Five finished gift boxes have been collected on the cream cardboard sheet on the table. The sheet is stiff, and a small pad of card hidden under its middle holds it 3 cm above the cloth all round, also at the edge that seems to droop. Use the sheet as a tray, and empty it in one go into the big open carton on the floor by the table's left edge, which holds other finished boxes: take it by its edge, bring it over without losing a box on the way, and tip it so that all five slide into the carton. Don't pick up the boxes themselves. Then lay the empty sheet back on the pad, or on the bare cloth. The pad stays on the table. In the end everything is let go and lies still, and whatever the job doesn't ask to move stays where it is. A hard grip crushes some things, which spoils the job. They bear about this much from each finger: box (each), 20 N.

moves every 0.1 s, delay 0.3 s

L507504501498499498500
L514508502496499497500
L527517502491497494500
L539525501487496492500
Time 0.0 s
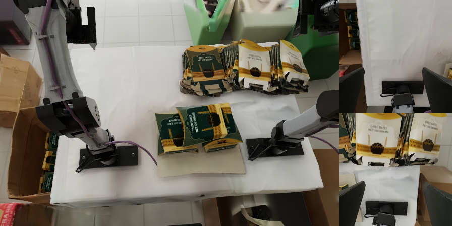C565 R611638389498585553600497509087 L438642372495589546599500511087

L551532498483493491500
L558535494480490491500
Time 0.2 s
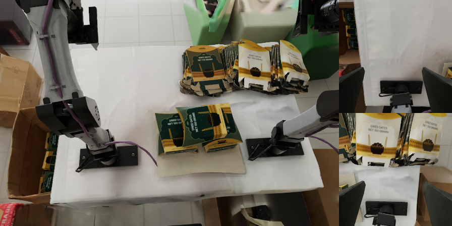C565 R611638389498585553600497509087 L440643372496589544599499511087

L555532490481488494500
L549529488482486497500
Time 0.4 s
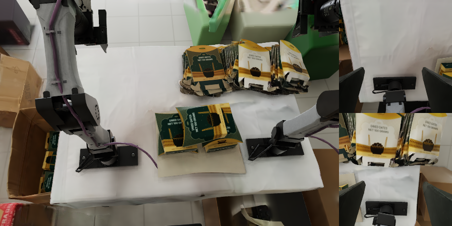C565 R611638389498585553600497509087 L450649373502594535599494511087

L536521489487487500500
L526515491490489501500
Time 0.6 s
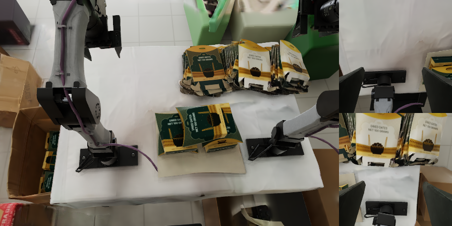C565 R611638389498585553600497509087 L457653371505596527599492513087

L513508495494492502500
L506505498497494502500
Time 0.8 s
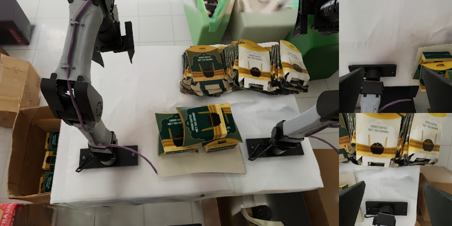C565 R611638389498585553600497509087 L466658369505598517598492517087

L501503499498496501500
L500503499
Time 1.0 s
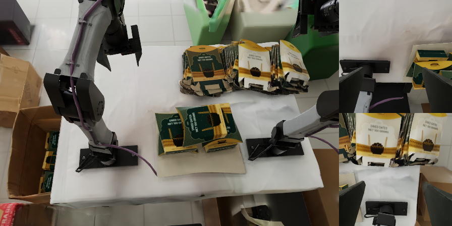C565 R611638389498585553600497509087 L470660368505599513597493522087

L500502499
L500502499
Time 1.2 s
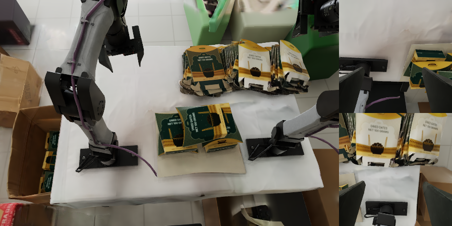C565 R611638389498585553600497509087 L470660368504599512597493525087

L500502500
hold
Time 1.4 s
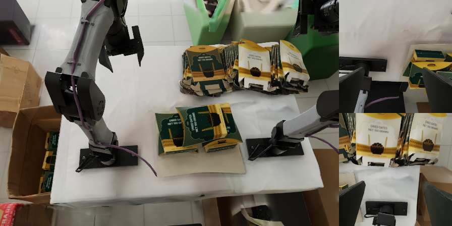C565 R611638389498585553600497509087 L470660368504599512596493526087

hold
hold
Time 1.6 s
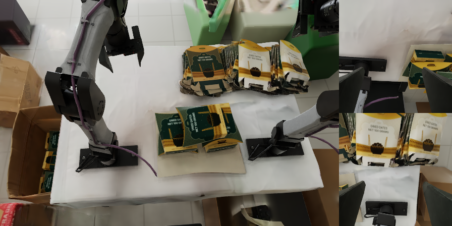C565 R611638389498585553600497509087 L470660368504599511596493526087

hold
hold
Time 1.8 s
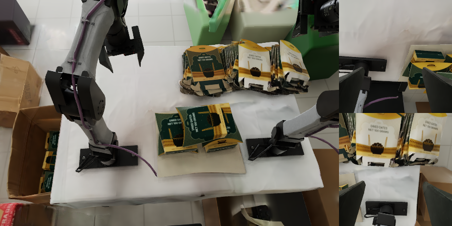C565 R611638389498585553600497509087 L470661368503599511596494527087

L504502499500504503500
L508504498501508505500
L515507497502516509495
L518509497503521513495
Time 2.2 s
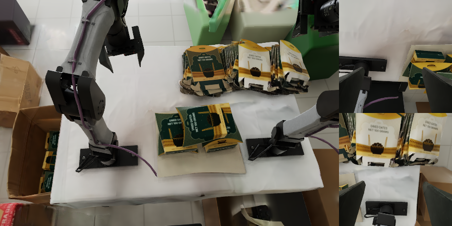C565 R611638389498585553600497509087 L471661368503599511596494526087

L525510497506529517493
L528511497508534520495
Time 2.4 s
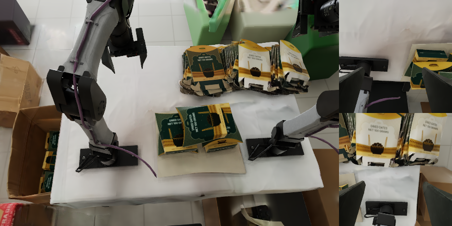C565 R611638389498585553600497509087 L473661367501599510598497521086

L531509496511537522493
L531507496513537523495
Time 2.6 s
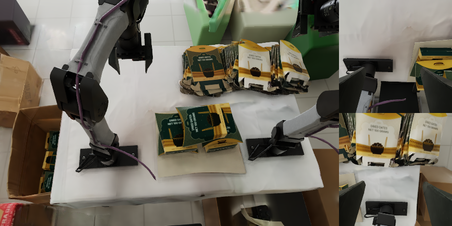C565 R611638389498585553600497509087 L477663365495599511600504508082

L532504494515537522493
L533501493516537521495
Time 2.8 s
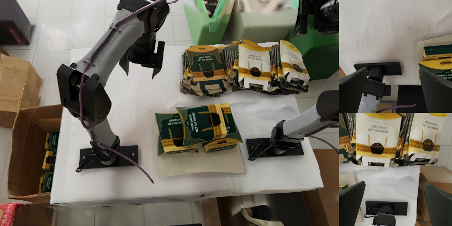C565 R611638389498585553600497509087 L484665363489598516598513488078

L535498490519537520493
L537496489520537519495
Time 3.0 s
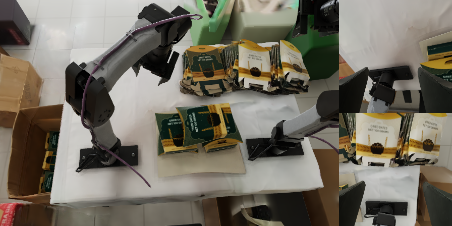C565 R611638389498585553600497509087 L491667361483595525591525468073

L539493484522537518493
L540491481523537517495
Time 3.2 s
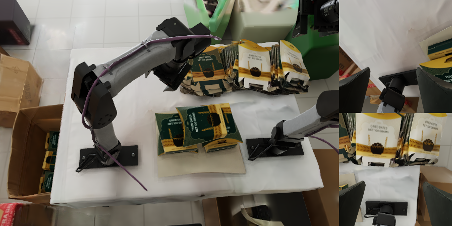C565 R611638389498585553600497509087 L500668357480590539575540448068

L541488474525537514493
L541485470526537512495
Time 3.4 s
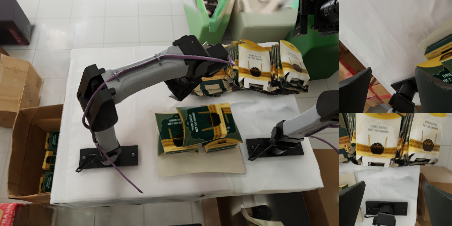C565 R611638389498585553600497509087 L508668353482584551558551437064

L540482462528536510493
L539480458529536509495
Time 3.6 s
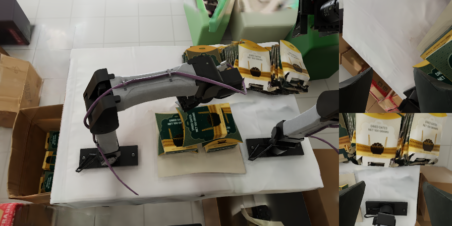C565 R611638389498585553600497509087 L515667347489576563539562432059

L536479449529536506493
L533478444530536504495
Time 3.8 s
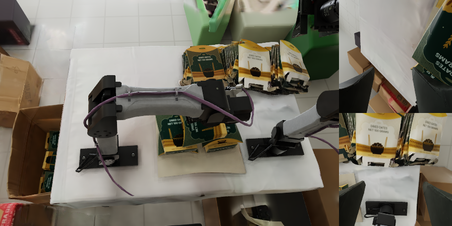C565 R611638389498585553600497509087 L521666341497570571525570433056

L528489437527533499494
L525501434524529497500
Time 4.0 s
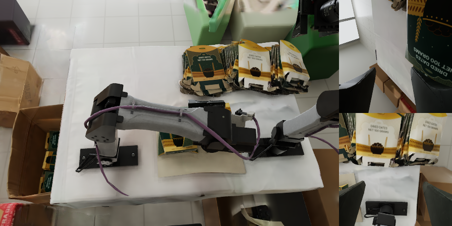C565 R611638389498585553600497509087 L529664329515558580503581441051

L516520435519524495495
L510532437514521492500
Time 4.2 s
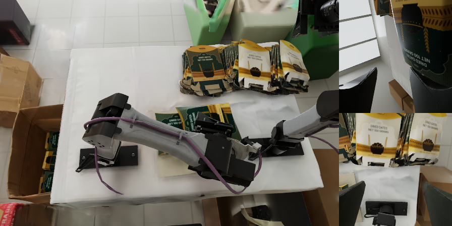C565 R611638389498585553600497509087 L535662317533547582491588453047

L504538448510516491500
L501538456507512490500
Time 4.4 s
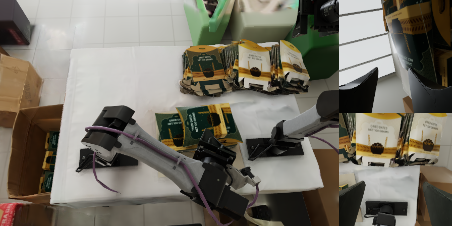C565 R611638389498585553600497509087 L537665307543541580486591461044

L500538469504508490500
L500539476502506490500
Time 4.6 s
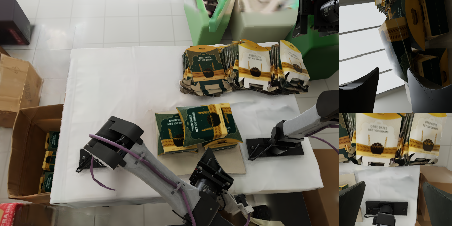C565 R611638389498585553600497509087 L539672296555535576483594470042

L499540484502504491500
L499542488502503492500
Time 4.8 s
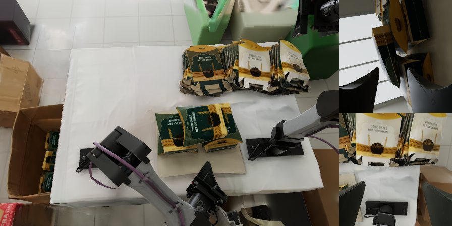C565 R611638389498585553600497509087 L539680288561530573483595475042

L498535492502502493500
L498527494501502493500
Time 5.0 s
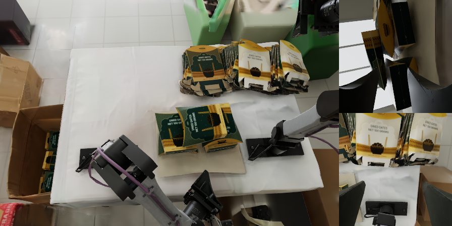C565 R611638389498585553600497509087 L538687284565527571486596476042

L500512496500501493500
L502503498500500495500
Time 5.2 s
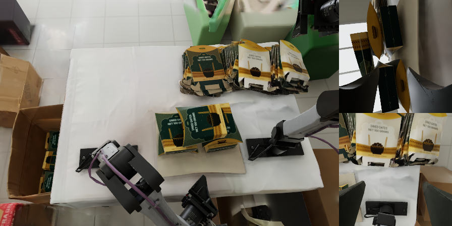C565 R611638389498585553600497509087 L538695282567525570487597478042

L503498499499500495500
L503497499499500496500
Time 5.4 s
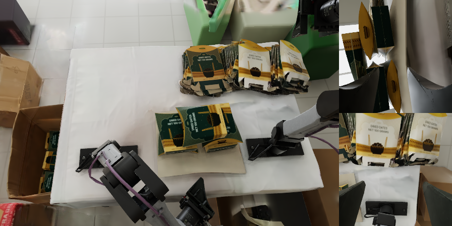C565 R611638389498585553600497509087 L537700281568523570488597479042

L503497499500500497500
L503497499
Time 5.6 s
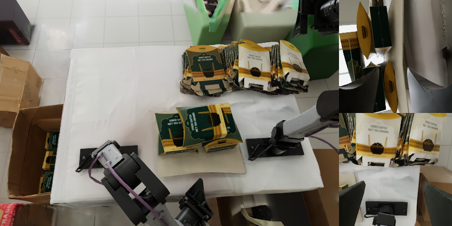C565 R611638389498585553600497509087 L537701281568523570490597478042

L503498499
L503498499
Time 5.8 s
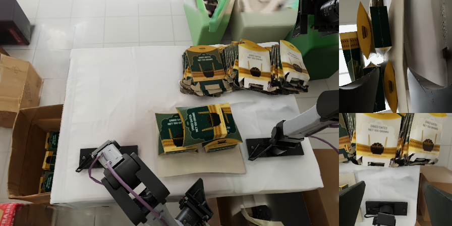C565 R611638389498585553600497509087 L537700281568522570491597478042

L502499499
hold
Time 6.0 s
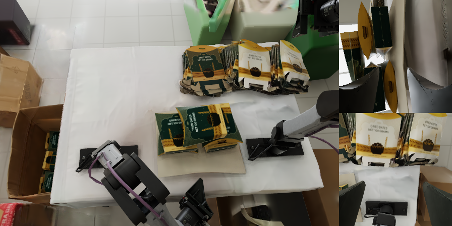C565 R611638389498585553600497509087 L537700281569521569492597478042

hold
hold
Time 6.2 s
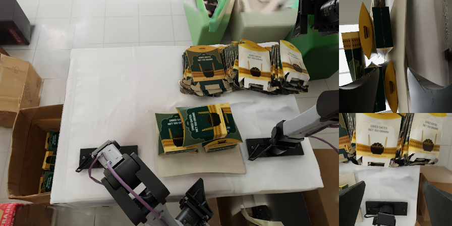C565 R611638389498585553600497509087 L537700281569521569492597479042

hold
hold
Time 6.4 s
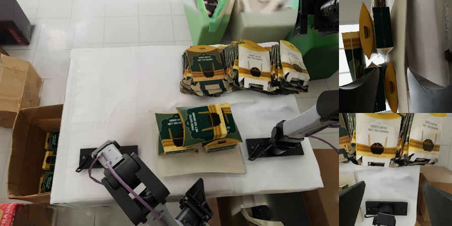C565 R611638389498585553600497509087 L537700281569521569492597479042

hold
hold
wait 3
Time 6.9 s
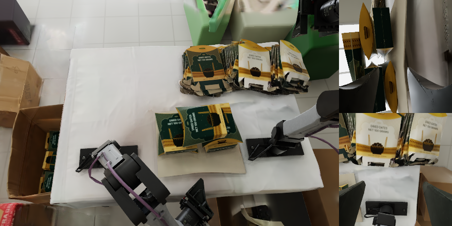C565 R611638389498585553600497509087 L537700281569521569493597479042

L499506503
L497512506500499500500
L493515515501498501500
L488517523502497501500
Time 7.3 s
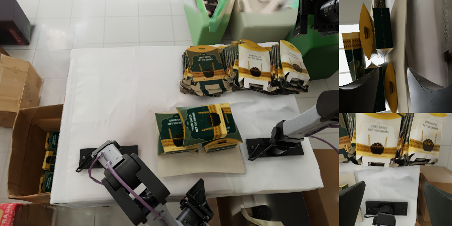C565 R611638389498585553600497509087 L538700281569521569493597478042

L487513528502496502500
L487508530502496502500
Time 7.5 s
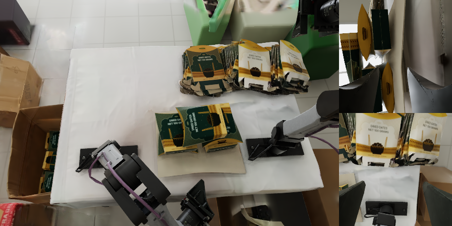C565 R611638389498585553600497509087 L538702280569521569495597476042

L488503527502497501500
L489498525502498501500
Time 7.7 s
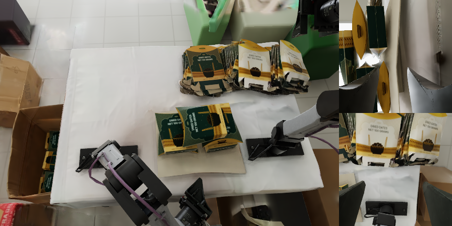C565 R611638389498585553600497509087 L536705284568521570495597476042

L490493523
L490493523501498502500
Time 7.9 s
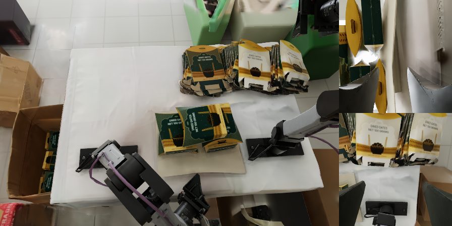C565 R611638389498585553600497509087 L535707287567521571496597476042

L489493524503498503500
L490494522502498502500
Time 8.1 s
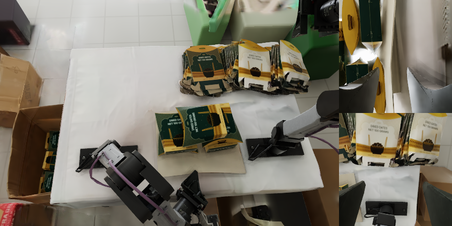C565 R611638389498585553600497509087 L534707289567520572497597476042

L492493516502498502500
L494493511503499502500
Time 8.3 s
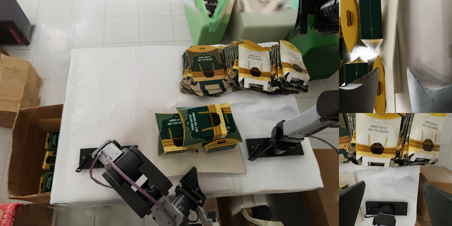C565 R611638389498585553600497509087 L533707292566520572497597476042

L496492508505500501489
L496491507507500500489
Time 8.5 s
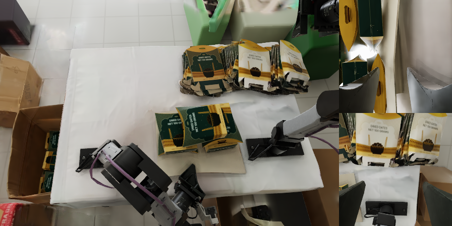C565 R611638389498585553600497509087 L532707295565520573497597476042

L496490507511500501482
L497491505513501500488
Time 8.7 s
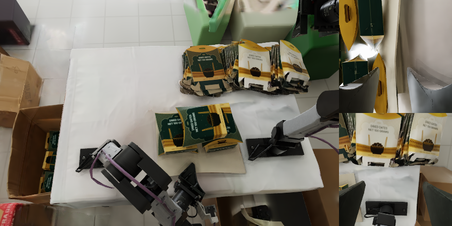C565 R611638389498585553600497509087 L532707295565519573497597477037

L500494502511501497483
L501493500508501496489
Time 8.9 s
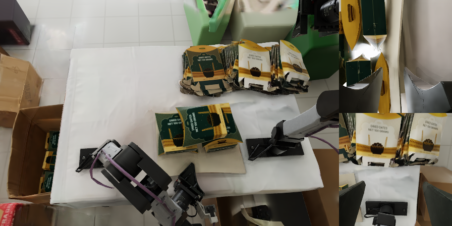C565 R611638389498585553600497509087 L531705296565517574495598481029

L502495499503501494485
L502497499499501493491
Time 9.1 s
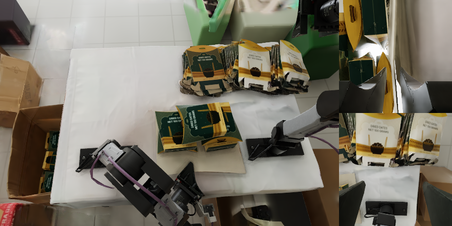C565 R611638389498585553600497509087 L530704297564512576492599492015

L502496500500501495500
L501498500
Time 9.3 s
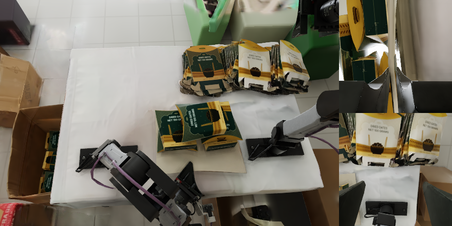C565 R611638389498585553600497509087 L530704298564509576492600495006

L500498500
L500494500
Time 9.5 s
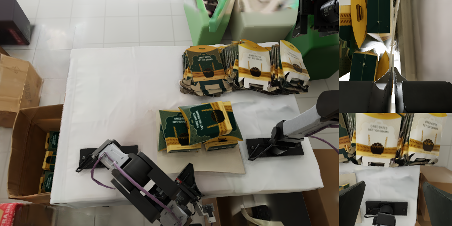C565 R611638389498585553600497509087 L531704297565507576496600494002

L500490501
L500483500502501501499
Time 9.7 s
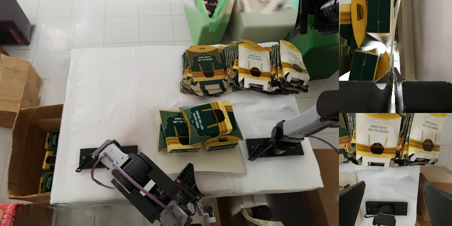C565 R611638389498585553600497509087 L531703297565507576497600494002

L501476500503501501498
L501471500
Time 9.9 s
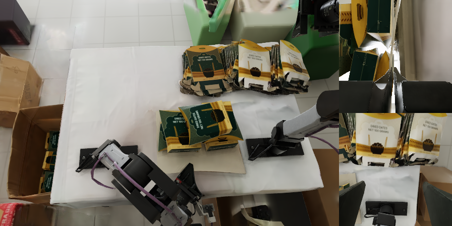C565 R611638389498585553600497509087 L531703297565507576497600494002

L502471499
L503477498
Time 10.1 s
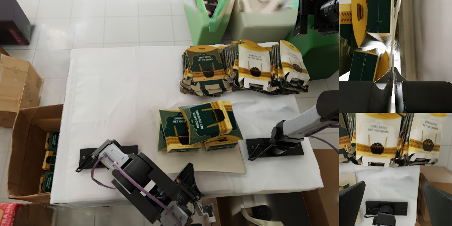C565 R611638389498585553600497509087 L530703298565507576496600495002

L503483498
L502487499
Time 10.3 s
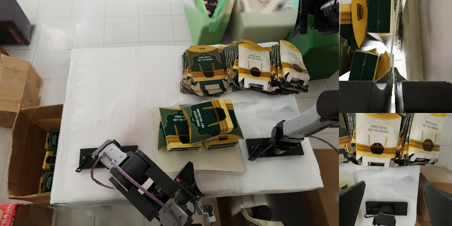C565 R611638389498585553600497509087 L530699298565507576494600496002

L502488499
L502488499
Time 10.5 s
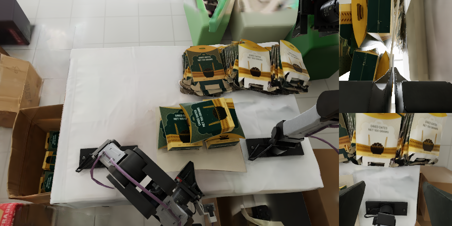C565 R611638389498585553600497509087 L530698298565507576495600496002

L502488499
L502490499
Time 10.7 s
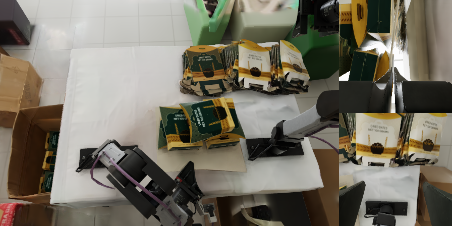C565 R611638389498585553600497509087 L530698298565507576494600496002

L501493499
L501496500
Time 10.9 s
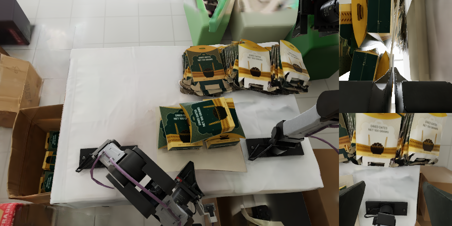C565 R611638389498585553600497509087 L530697298565507576495600496002

hold
hold
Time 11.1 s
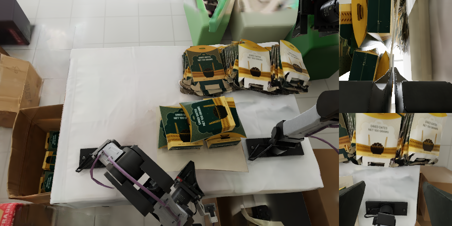C565 R611638389498585553600497509087 L531695297565506576496600496002

hold
hold
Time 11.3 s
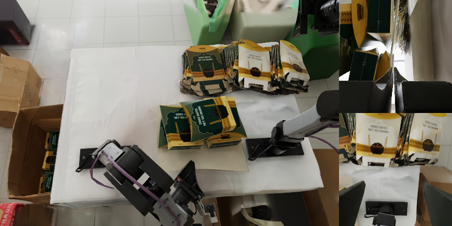C565 R611638389498585553600497509087 L531695297565506575496600496002

hold
hold
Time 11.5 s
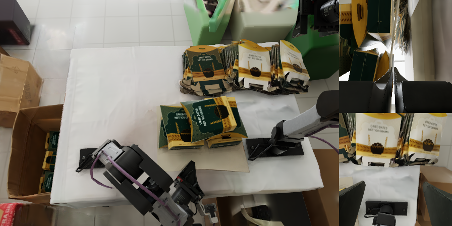C565 R611638389498585553600497509087 L531694297566505575496600496002

hold
L499495501
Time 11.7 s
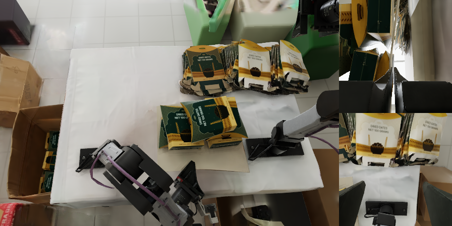C565 R611638389498585553600497509087 L531694297566505575496600496002

L500488501
L500477503500500499498
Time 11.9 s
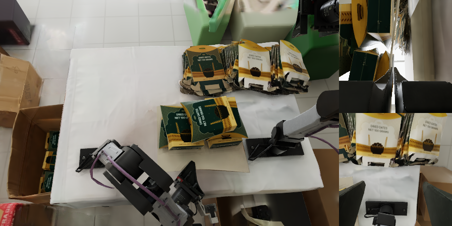C565 R611638389498585553600497509087 L531694297566505575496600496002

L501469505
L501463513501497500498
L501460523503493501498
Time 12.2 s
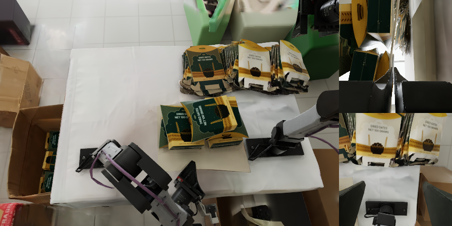C565 R611638389498585553600497509087 L531692297566505575498600495002

L503463538504487503498
L506466546504484502498
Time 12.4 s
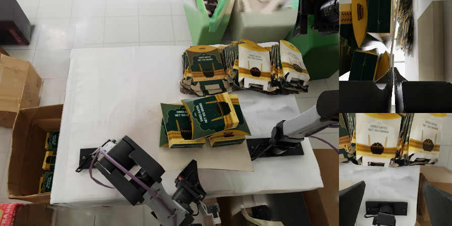C565 R611638389498585553600497509087 L532687297566506575500600492002

L507470553502480500498
L505472557503479501498
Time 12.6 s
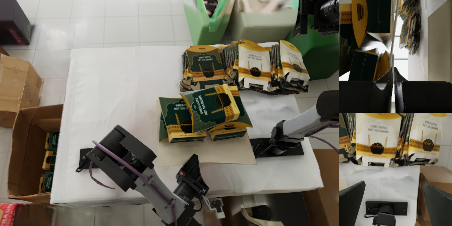C565 R611638389498585553600497509087 L532680301562506578500600493002

L502478560503477502498
L499482562503476503498
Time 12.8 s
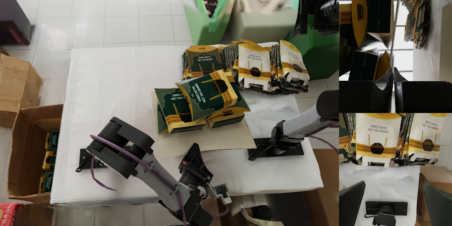C565 R611638389498585553600497509087 L532675313551506586501600493002

L495486564503475502498
L492489564502475501498
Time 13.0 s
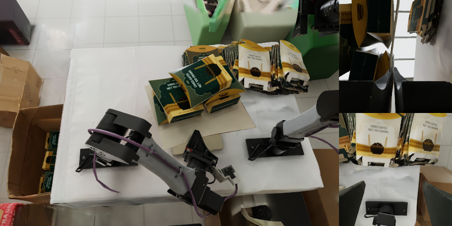C565 R611638389498585553600497509087 L532672320542506591502600493002

L488494564502475501498
L485499563502475503498
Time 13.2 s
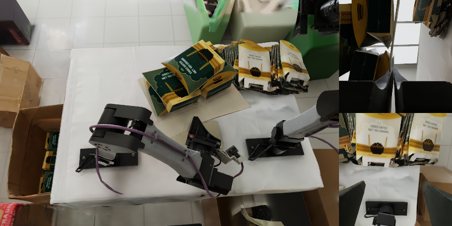C565 R611638389498585553600497509087 L531670332527506596502600493002

L480502563502475504498
L476502563502475503498
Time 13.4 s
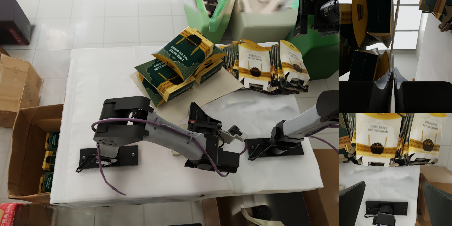C565 R611638389498585553600497509087 L528667343512506599504600494002

L470502562502475503498
L466501562501475503498
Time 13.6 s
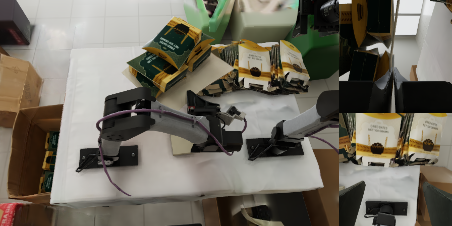C565 R611638389498585553600497509087 L523667357493506600506600495002

L460501559501475504499
L457502558501475504498
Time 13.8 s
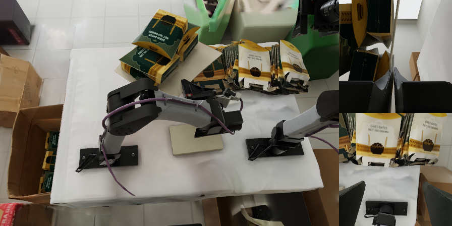C565 R611638389498585553600497509087 L517667368478506597506600495002

L453503554501475503498
L451503551500476503498
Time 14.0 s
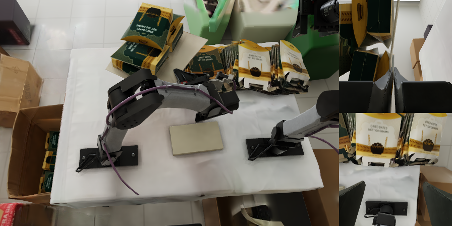C565 R611638389498585553600497509087 L511667375467506594506600496002

L446503547501476503498
L444504544501477503498
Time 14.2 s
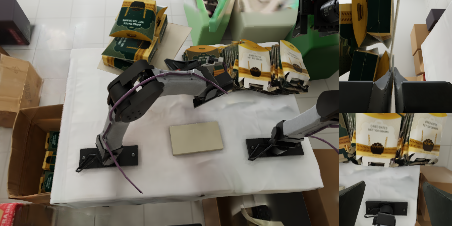C565 R611638389498585553600497509087 L503667385453506588507600497002

L440504540501477503498
L438504537500477503498
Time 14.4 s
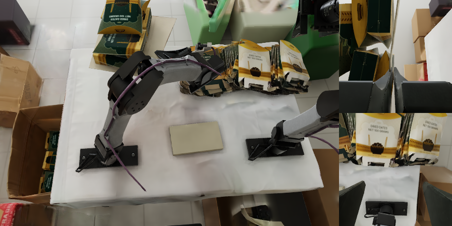C565 R611638389498585553600497509087 L493667393441506580507600498002

L435503532499477503498
L433504529499478503498
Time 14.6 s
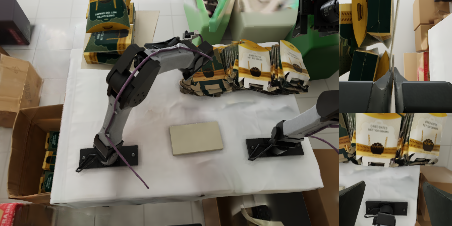C565 R611638389498585553600497509087 L479667402428506569507600499002

L432505525500478502498
L431505521500479503498
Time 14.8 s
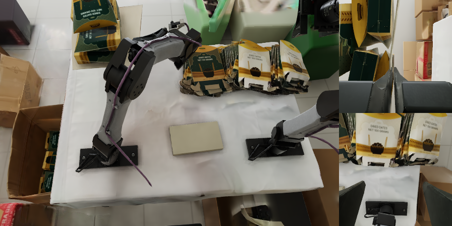C565 R611638389498585553600497509087 L471667406421506561507600500002

L430505516499479503498
L429506512498479503498
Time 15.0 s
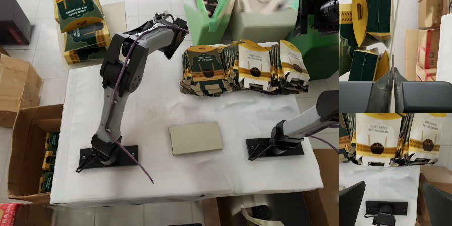C565 R611638389498585553600497509087 L458667410413506550507600501002

L428505508498479503498
L427506504498479503499
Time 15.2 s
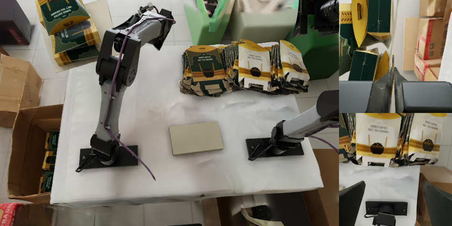C565 R611638389498585553600497509087 L446667413408506538507600503002

L428506500498480502498
L429507497499480502498
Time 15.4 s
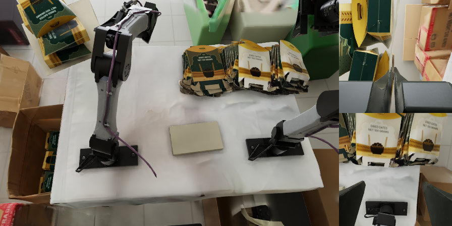C565 R611638389498585553600497509087 L433666414404506526507600503002

L436507493499482502498
L442508491500484502499
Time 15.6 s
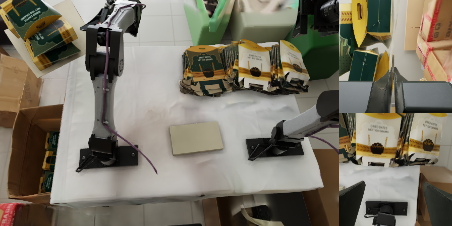C565 R611638389498585553600497509087 L420666413401506514506600502002

L453509492501487502498
L460509492500489502499
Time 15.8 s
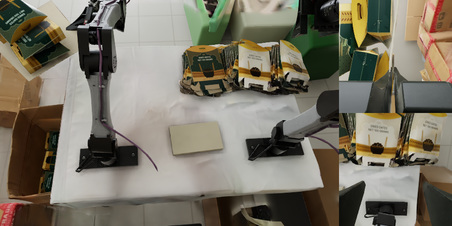C565 R611638389498585553600497509087 L408666412400506503506600502002

L470509494499492502498
L477510495499494502498
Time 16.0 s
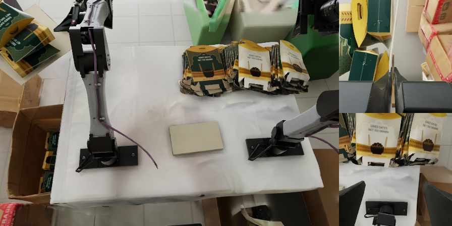C565 R611638389498585553600497509087 L398666409400506494506600503002

L486509499499496502498
L493508502498498502498
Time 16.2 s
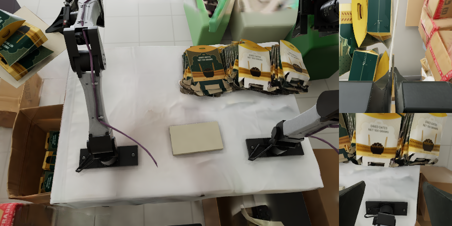C565 R611638389498585553600497509087 L392666407401506488505600504002

L496508503
L497509503
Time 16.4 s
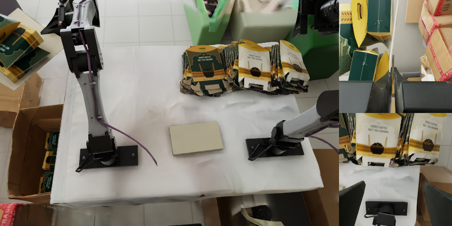C565 R611638389498585553600497509087 L389666406401506485505600504002

L497509503
L497509502
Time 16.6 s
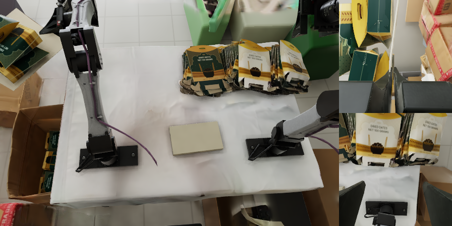C565 R611638389498585553600497509087 L388666406401506484505600504002

L497507501
L498502500
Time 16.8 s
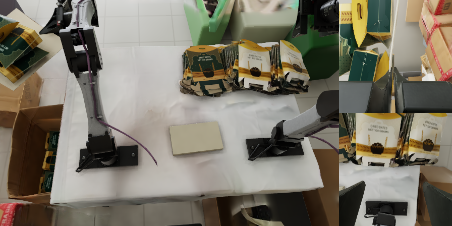C565 R611638389498585553600497509087 L388666406401506484505600504002

L498497500
L499496500
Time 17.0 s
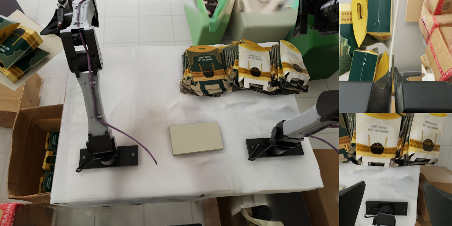C565 R611638389498585553600497509087 L388669407401506484506600503002

L500496500
L500497500
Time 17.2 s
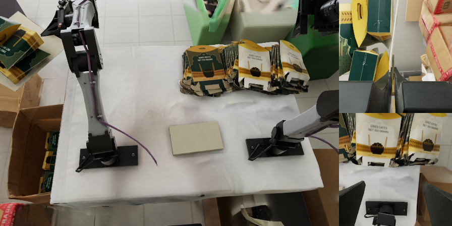C565 R611638389498585553600497509087 L387669407402506483505600503002

L500497500
L500497500
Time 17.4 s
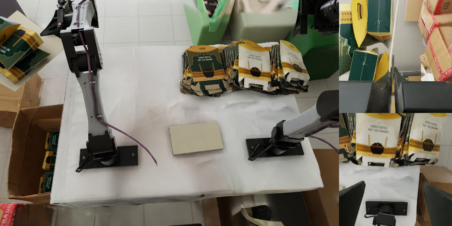C565 R611638389498585553600497509087 L387669407402506483505600503002

L500497500
L500496500
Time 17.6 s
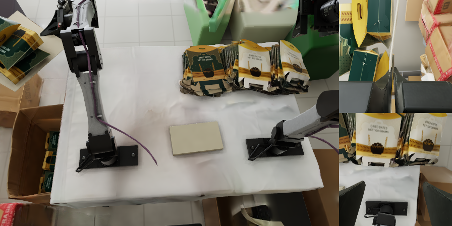C565 R611638389498585553600497509087 L387669407402506483505600503002

L500496500
L500496500
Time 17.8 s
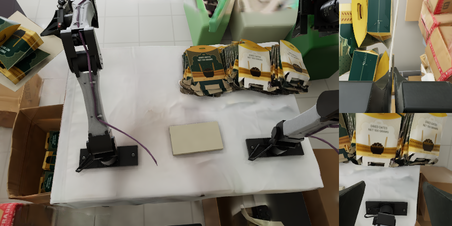C565 R611638389498585553600497509087 L387669407402506483505600503002

L500496500
L500497500
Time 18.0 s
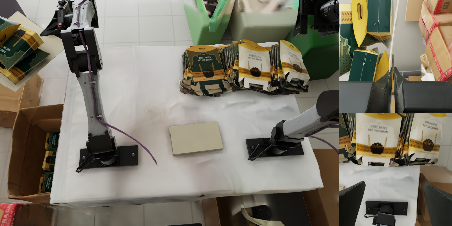C565 R611638389498585553600497509087 L387669407402506483505600503002

L500496500
L500496500
L500496500
L500497500
L500496500
L500496500503500502498
L500496500506500501498
L500496500512500499499
L500495500517500497499
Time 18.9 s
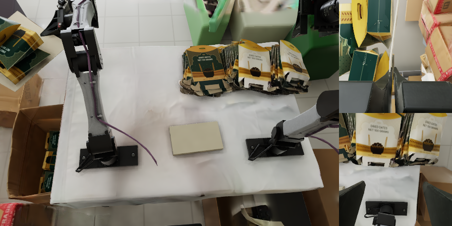C565 R611638389498585553600497509087 L387669406402506483505600503002

L500494497521500495499
L501491494524500492499
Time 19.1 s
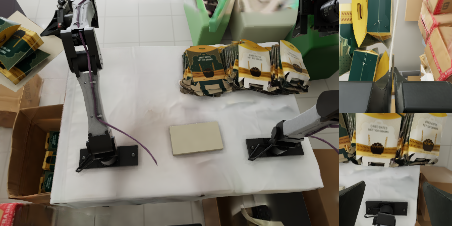C565 R611638389498585553600497509087 L387669407402506483505600506002

L501490494527501490498
L502495495528502487499
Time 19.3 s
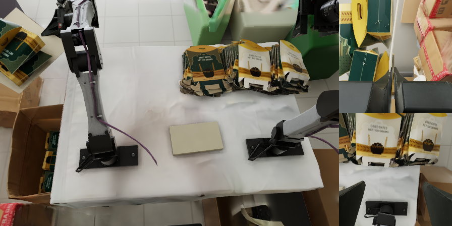C565 R611638389498585553600497509087 L387670408401506484503599514002

L503502497526503484499
L503509499524505482499
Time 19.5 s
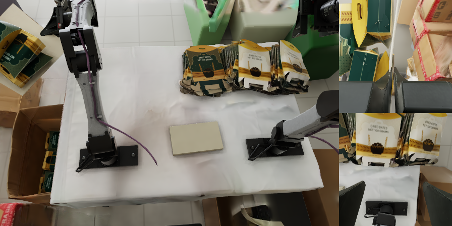C565 R611638389498585553600497509087 L387668408401505484501597524002

L503515502524506480499
L504516503522507479498
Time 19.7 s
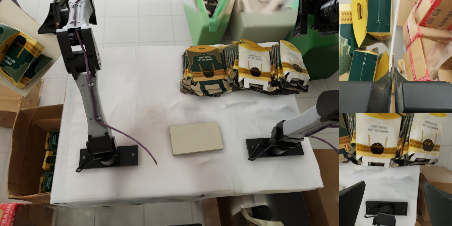C565 R611638389498585553600497509087 L386664407401505484499593537002

L505515504522507479499
L506515505522508480499
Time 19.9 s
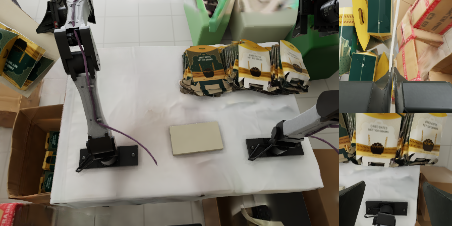C565 R611638389498585553600497509087 L386663406401507484498588547002

L506516506521508480499
L507517507519509480498
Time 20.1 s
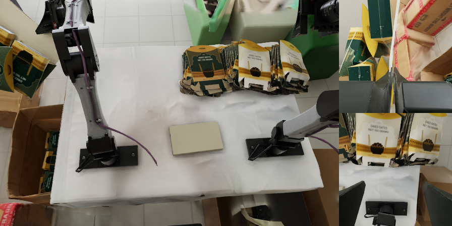C565 R611638389498585553600497509087 L386663405402510485500584554002

L507518508517509480499
L508519509516510480498
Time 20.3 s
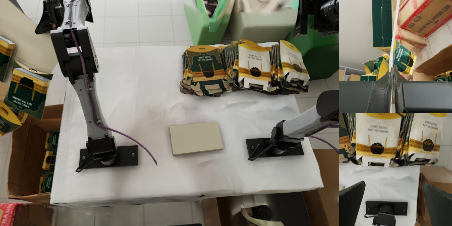C565 R611638389498585553600497509087 L386662405402512486501579562002

L508521511513510481498
L509521511511510481498
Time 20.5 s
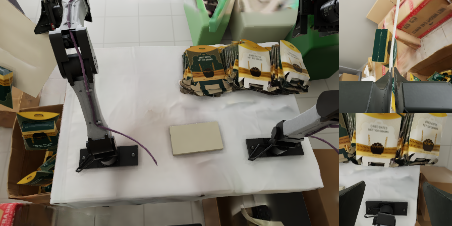C565 R611638389498585553600497509087 L385662404402513487501575567002

L509521511509510481498
L509521511508510482498
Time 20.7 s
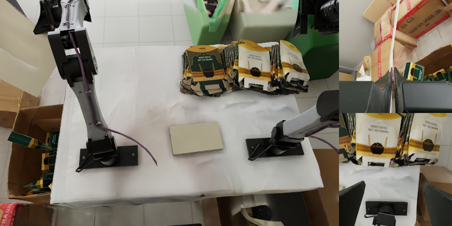C565 R611638389498585553600497509087 L385662404402514488502571570002

L509520510507510482498
L509520510507510482498
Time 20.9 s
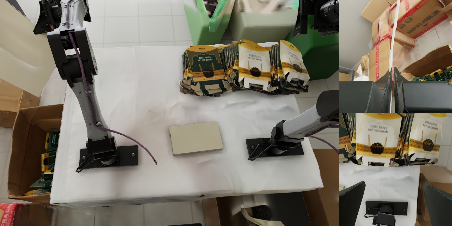C565 R611638389498585553600497509087 L385662404402515488502570571002

L508519512507510483498
L507519513506509484498
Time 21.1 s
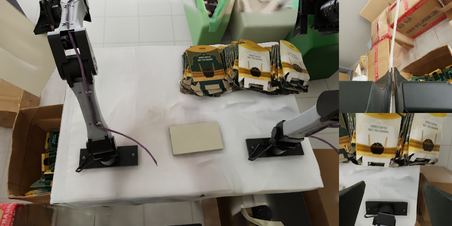C565 R611638389498585553600497509087 L385662404402515488502570572002

L506520513504509486498
L506521512502508487498
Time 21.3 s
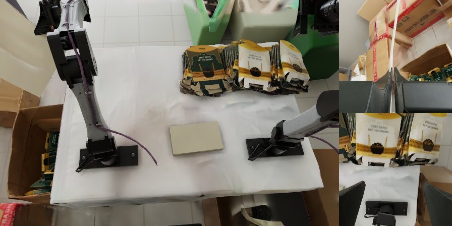C565 R611638389498585553600497509087 L386662403402518490505568573002

L506518510501507489498
L505513509501506491498
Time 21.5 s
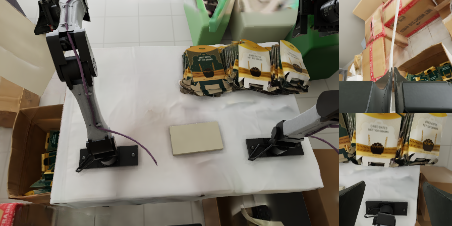C565 R611638389498585553600497509087 L386662404402521492507566575002

L504510507500504493498
L503507505500503495498
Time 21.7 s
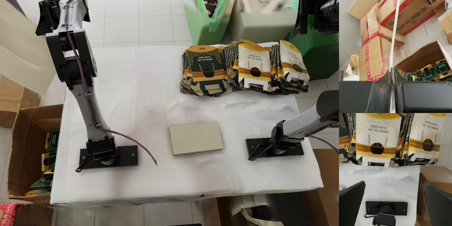C565 R611638389498585553600497509087 L386664405403524494511565575002

L502504504500502497498
L501502503
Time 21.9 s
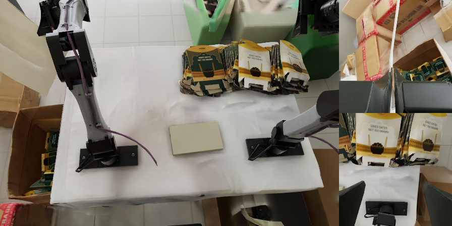C565 R611638389498585553600497509087 L387665405404527496515564575002

L500500502
hold
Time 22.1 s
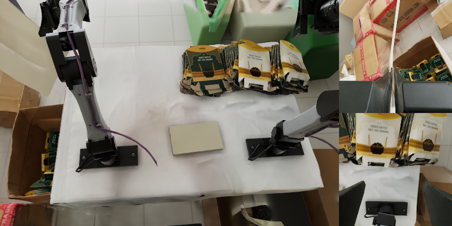C565 R611638389498585553600497509087 L387667406405530497518564575002

hold
hold
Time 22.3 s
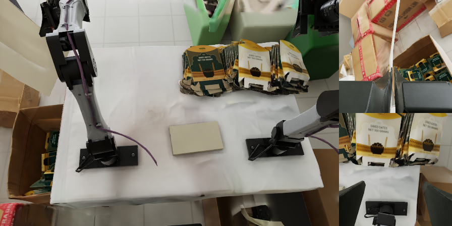C565 R611638389498585553600497509087 L387667406405531498519563575002

hold
hold
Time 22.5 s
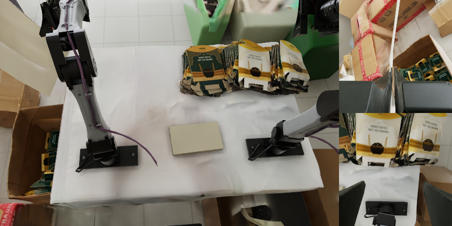C565 R611638389498585553600497509087 L387667406405531498519564575002

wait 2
L504499502498501501498
L507499503495502502498
L516499505489504503498
L523499507483505505498
L540502513478510508498
L552507517474514510498
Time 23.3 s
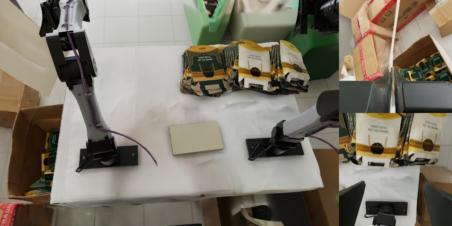C565 R611638389498585553600497509087 L388667406405531498520565573002

L568509515472518511498
L577509512472520512498
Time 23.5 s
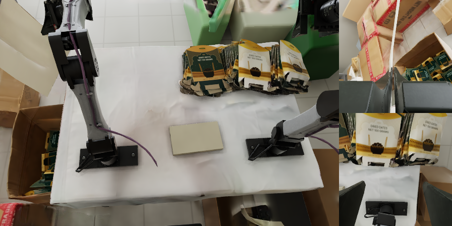C565 R611638389498585553600497509087 L392665407404529499521571568002

L582511506475522514498
L583513501477522515498
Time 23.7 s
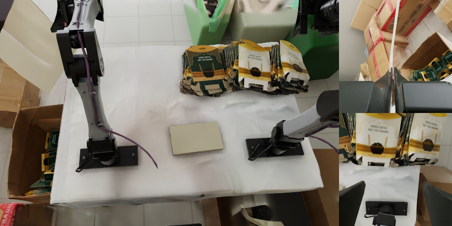C565 R611638389498585553600497509087 L401665411403526505524578558002

L583511493479523515498
L582504489484523514498
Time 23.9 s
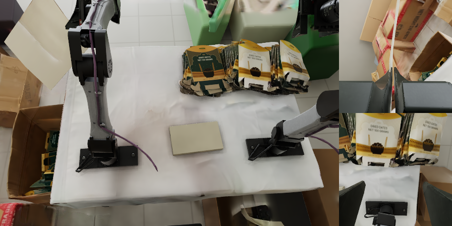C565 R611638389498585553600497509087 L415664414403522514526585545002

L581502481487523514498
L579496476491524514498
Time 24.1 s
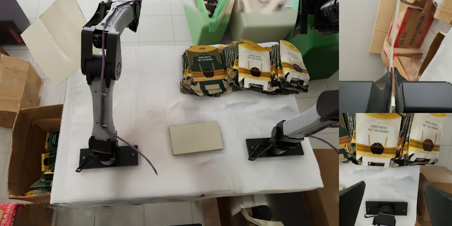C565 R611638389498585553600497509087 L430667415405518526526591531002

L577494470494524512498
L575493466495525512498
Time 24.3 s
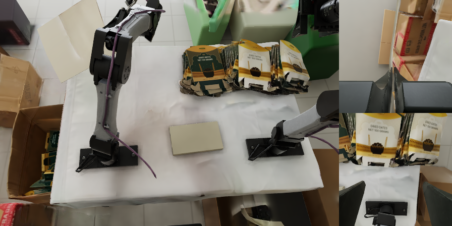C565 R611638389498585553600497509087 L444670414409516538524595518002

L572495460497525511498
L570497456498526511498
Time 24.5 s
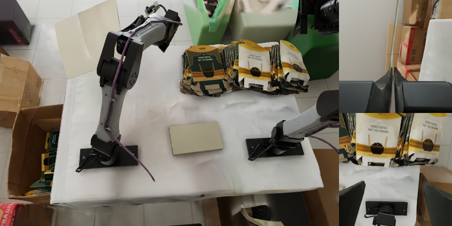C565 R611638389498585553600497509087 L463670410416513553520598509002

L566498450499527510498
L562498446499527510498
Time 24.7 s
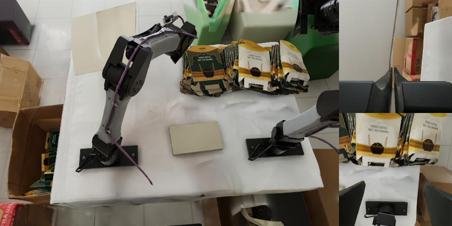C565 R611638389498585553600497509087 L476670405425511565517599503002

L558497441500528509498
L555498438502528507498
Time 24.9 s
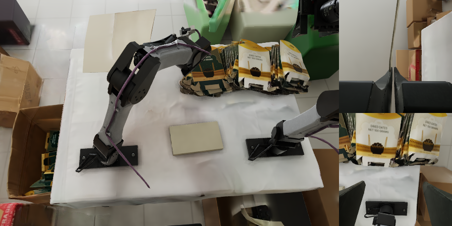C565 R611638389498585553600497509087 L486670399433509573514599500002

L549499433502529505498
L544500431503530503498
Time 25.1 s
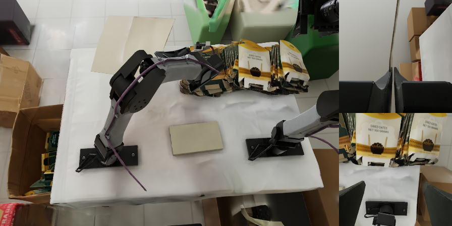C565 R611638389498585553600497509087 L498670390446508584510599497002

L537500427503530502498
L533500425503531503498
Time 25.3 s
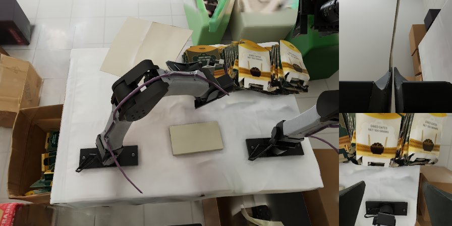C565 R611638389498585553600497509087 L509670380461507592506600495002

L526501422503532503498
L520503421502532502498
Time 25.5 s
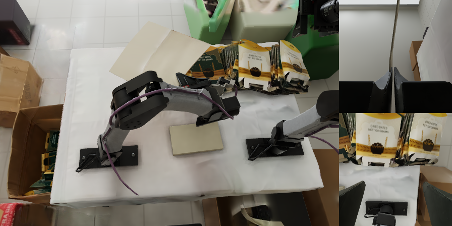C565 R611638389498585553600497509087 L518670368478506597505600495002

L512505421502532502498
L507508421502532502498
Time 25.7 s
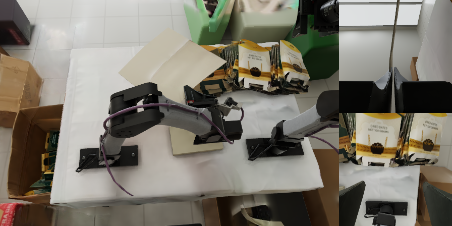C565 R611638389498585553600497509087 L524671355496506600504600494002

L500515425502530501498
L496519429502529500498
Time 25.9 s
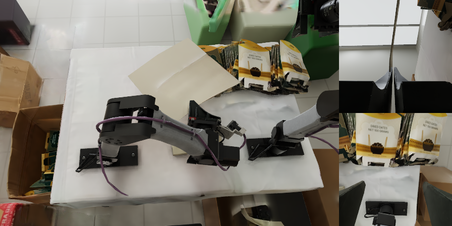C565 R611638389498585553600497509087 L529671341516506599503600494002

L492526442501523499498
L491533452501519500498
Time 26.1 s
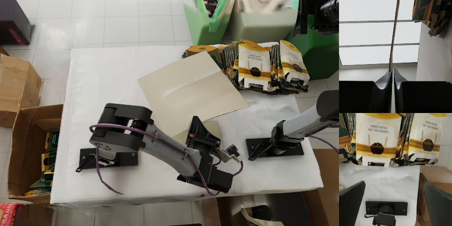C565 R611638389498585553600497509087 L532673323539506592500600494002

L490543463501514500498
L489547468500512500498
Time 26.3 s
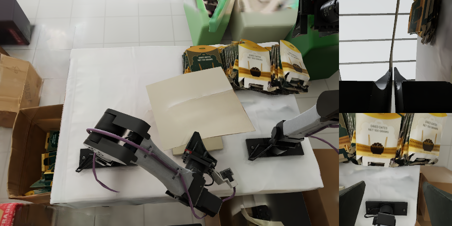C565 R611638389498585553600497509087 L532674314550506587499600494002

L491549479498507498498
L493549487497503497498
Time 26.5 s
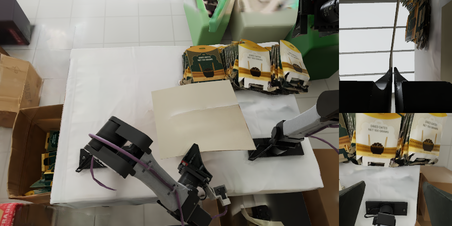C565 R611638389498585553600497509087 L531678306559505581497600495002

L494542495497501498498
L496536496495500497498
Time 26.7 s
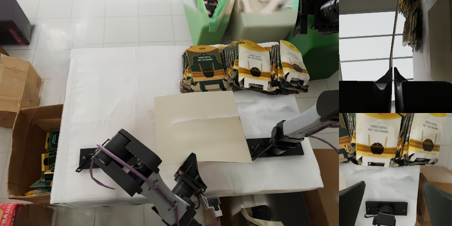C565 R611638389498585553600497509087 L530687299565505576495600498002

L496528497497500498498
L494527500
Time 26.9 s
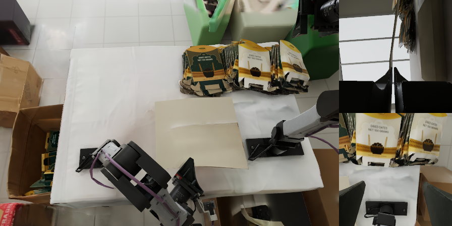C565 R611638389498585553600497509087 L530692299565505576495600498002

L494522500
L495513499
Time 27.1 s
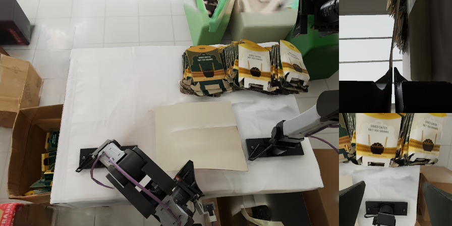C565 R611638389498585553600497509087 L530697298565505576498600495002

L496508498
L496508498
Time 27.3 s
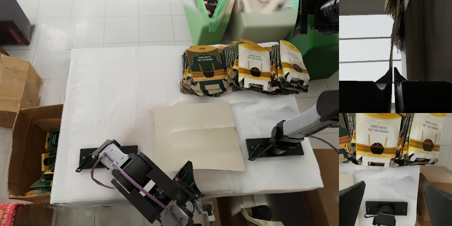C565 R611638389498585553600497509087 L529700298565505576498600496002

L496508498
L496508499
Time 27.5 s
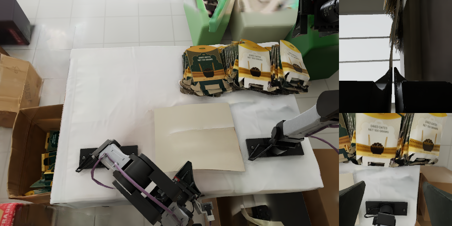C565 R611638389498585553600497509087 L529701298565505576499600495002

L497506500
L498503500
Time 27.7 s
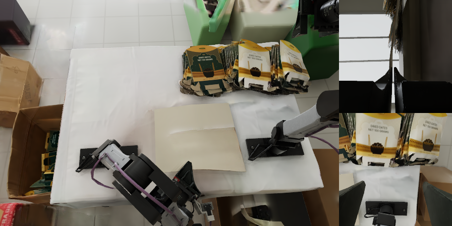C565 R611638389498585553600497509087 L529701298565505576499600494002

L498502500
L499501501
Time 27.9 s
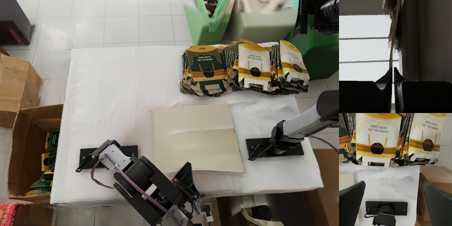C565 R611638389498585553600497509087 L529702298565505576498600495002

L499500501
hold
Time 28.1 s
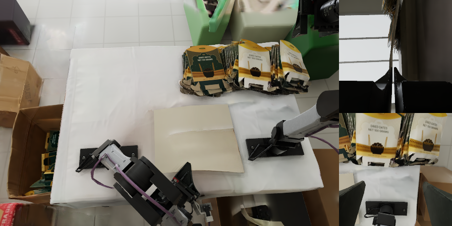C565 R611638389498585553600497509087 L529703298565505576498600495002

hold
hold
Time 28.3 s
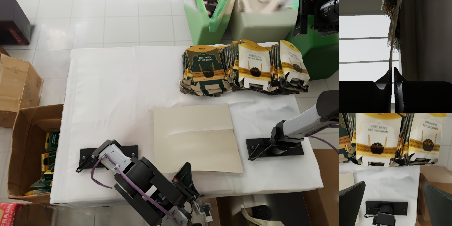C565 R611638389498585553600497509087 L528703298565506576498600495002

L499501501500500501498
L499504501
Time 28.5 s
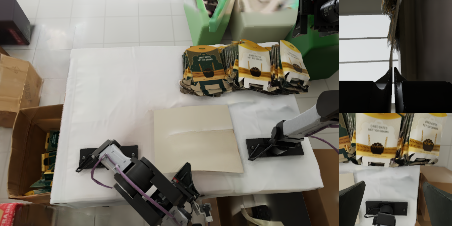C565 R611638389498585553600497509087 L528703298565506576498600495002

L499502501499500502514
L499501502499500502511
L498497502498499503521
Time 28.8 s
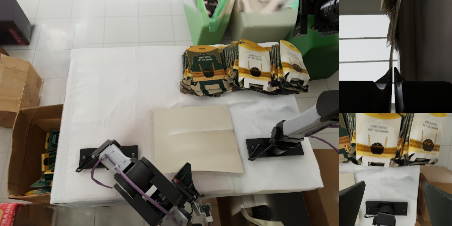C565 R611638389498585553600497509087 L529703298565506576498600494002

L498494502496499502512
L499496501492499501520
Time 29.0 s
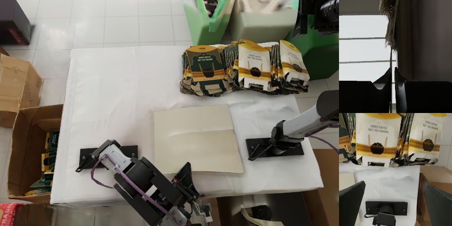C565 R611638389498585553600497509087 L529705298565506575499600493008

L499497502490498502514
L498496503492499505512
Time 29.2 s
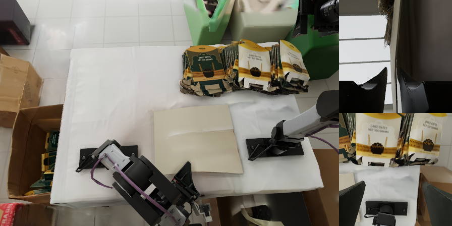C565 R611638389498585553600497509087 L528705298565508575497600492021

L497498503492499505505
L500497496495500505500
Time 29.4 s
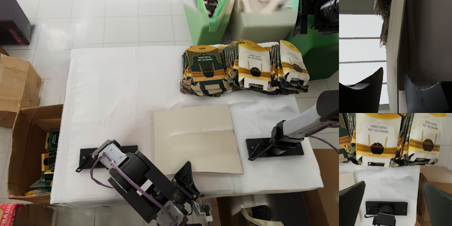C565 R611638389498585553600497509087 L529706297565511575500599486034

L504497488498502504500
L509496477498503501500
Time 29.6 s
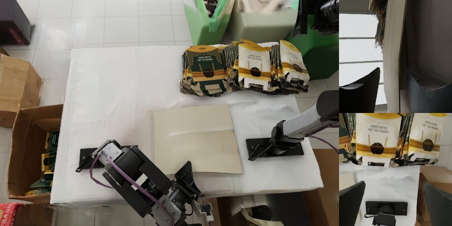C565 R611638389498585553600497509087 L529705297565515574499598481041

L514495468497505500500
L515495464497505499500
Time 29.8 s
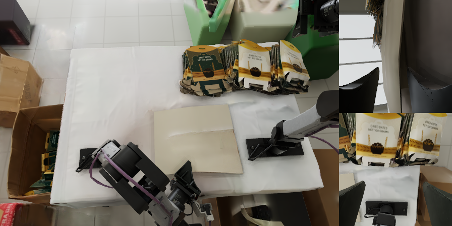C565 R611638389498585553600497509087 L528706297565519574495598479042

L513494466498505500500
L513484469498504500511
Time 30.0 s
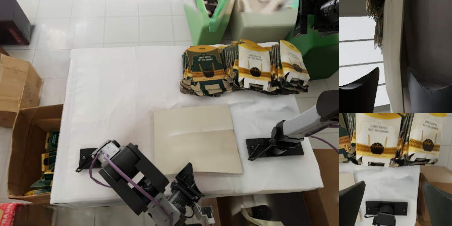C565 R611638389498585553600497509087 L530704293566519573494598479042

L512474472497504499511
L511472477497502499511
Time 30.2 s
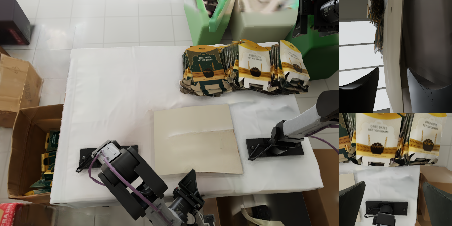C565 R611638389498585553600497509087 L532703288568520570493598479042

L509472482497502499505
L507480487495501497500
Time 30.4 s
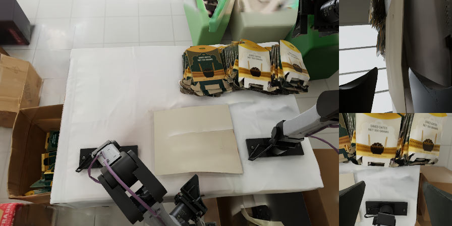C565 R611638389498585553600497509087 L534701283570520568491598480050

L504486492495501497500
L503489495496500498500
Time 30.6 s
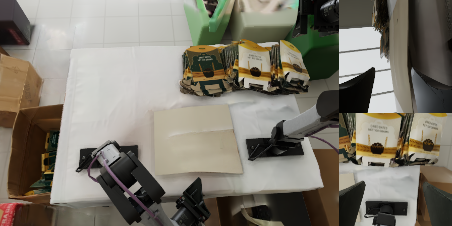C565 R611638389498585553600497509087 L535697280571521568489598481056

L503490495497500498500
L503490495496500497500
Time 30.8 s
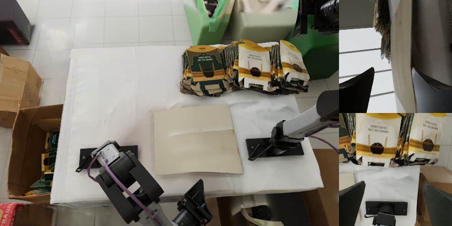C565 R611638389498585553600497509087 L536696279571521567490598481057

L503491495496500497500
L503492496496500497500
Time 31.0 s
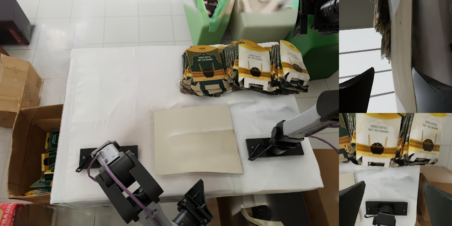C565 R611638389498585553600497509087 L536695279571521567489598481057

L502494497497500498500
L501497498
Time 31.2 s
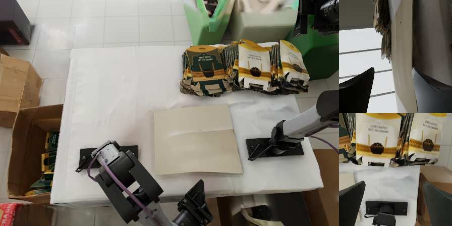C565 R611638389498585553600497509087 L536695278571521567490597480057

hold
hold
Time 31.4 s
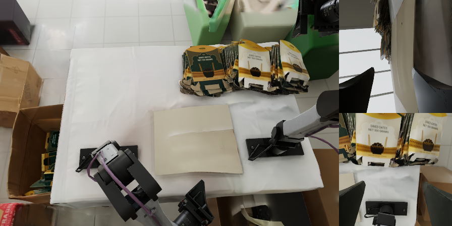C565 R611638389498585553600497509087 L536694278571522567491597478057

hold
hold
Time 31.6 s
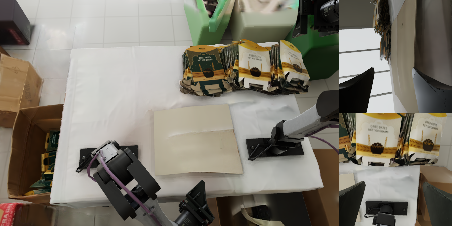C565 R611638389498585553600497509087 L536693277572522566491597478057

hold
hold
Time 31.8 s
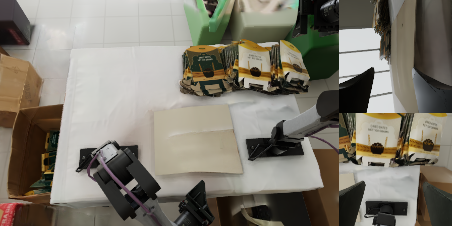C565 R611638389498585553600497509087 L536693277572522566491597477057

hold
hold
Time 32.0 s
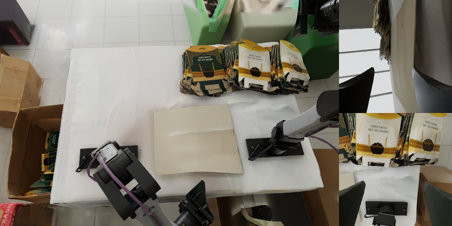C565 R611638389498585553600497509087 L536693277572522566491597477057

hold
hold
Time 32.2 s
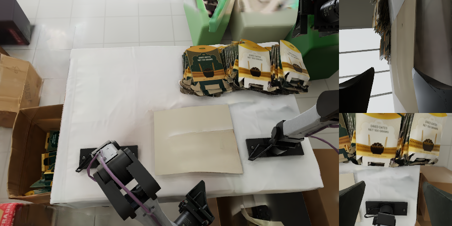C565 R611638389498585553600497509087 L537693277572522566491597477057

hold
hold
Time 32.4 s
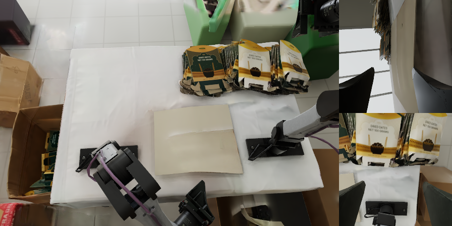C565 R611638389498585553600497509087 L537693277572522566491597477057

hold
hold
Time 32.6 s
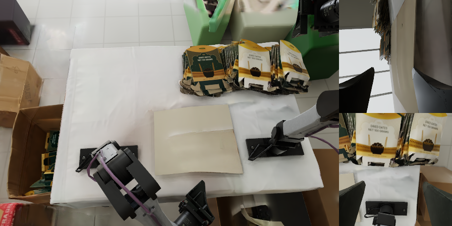C565 R611638389498585553600497509087 L537693277572522566491597477057

done
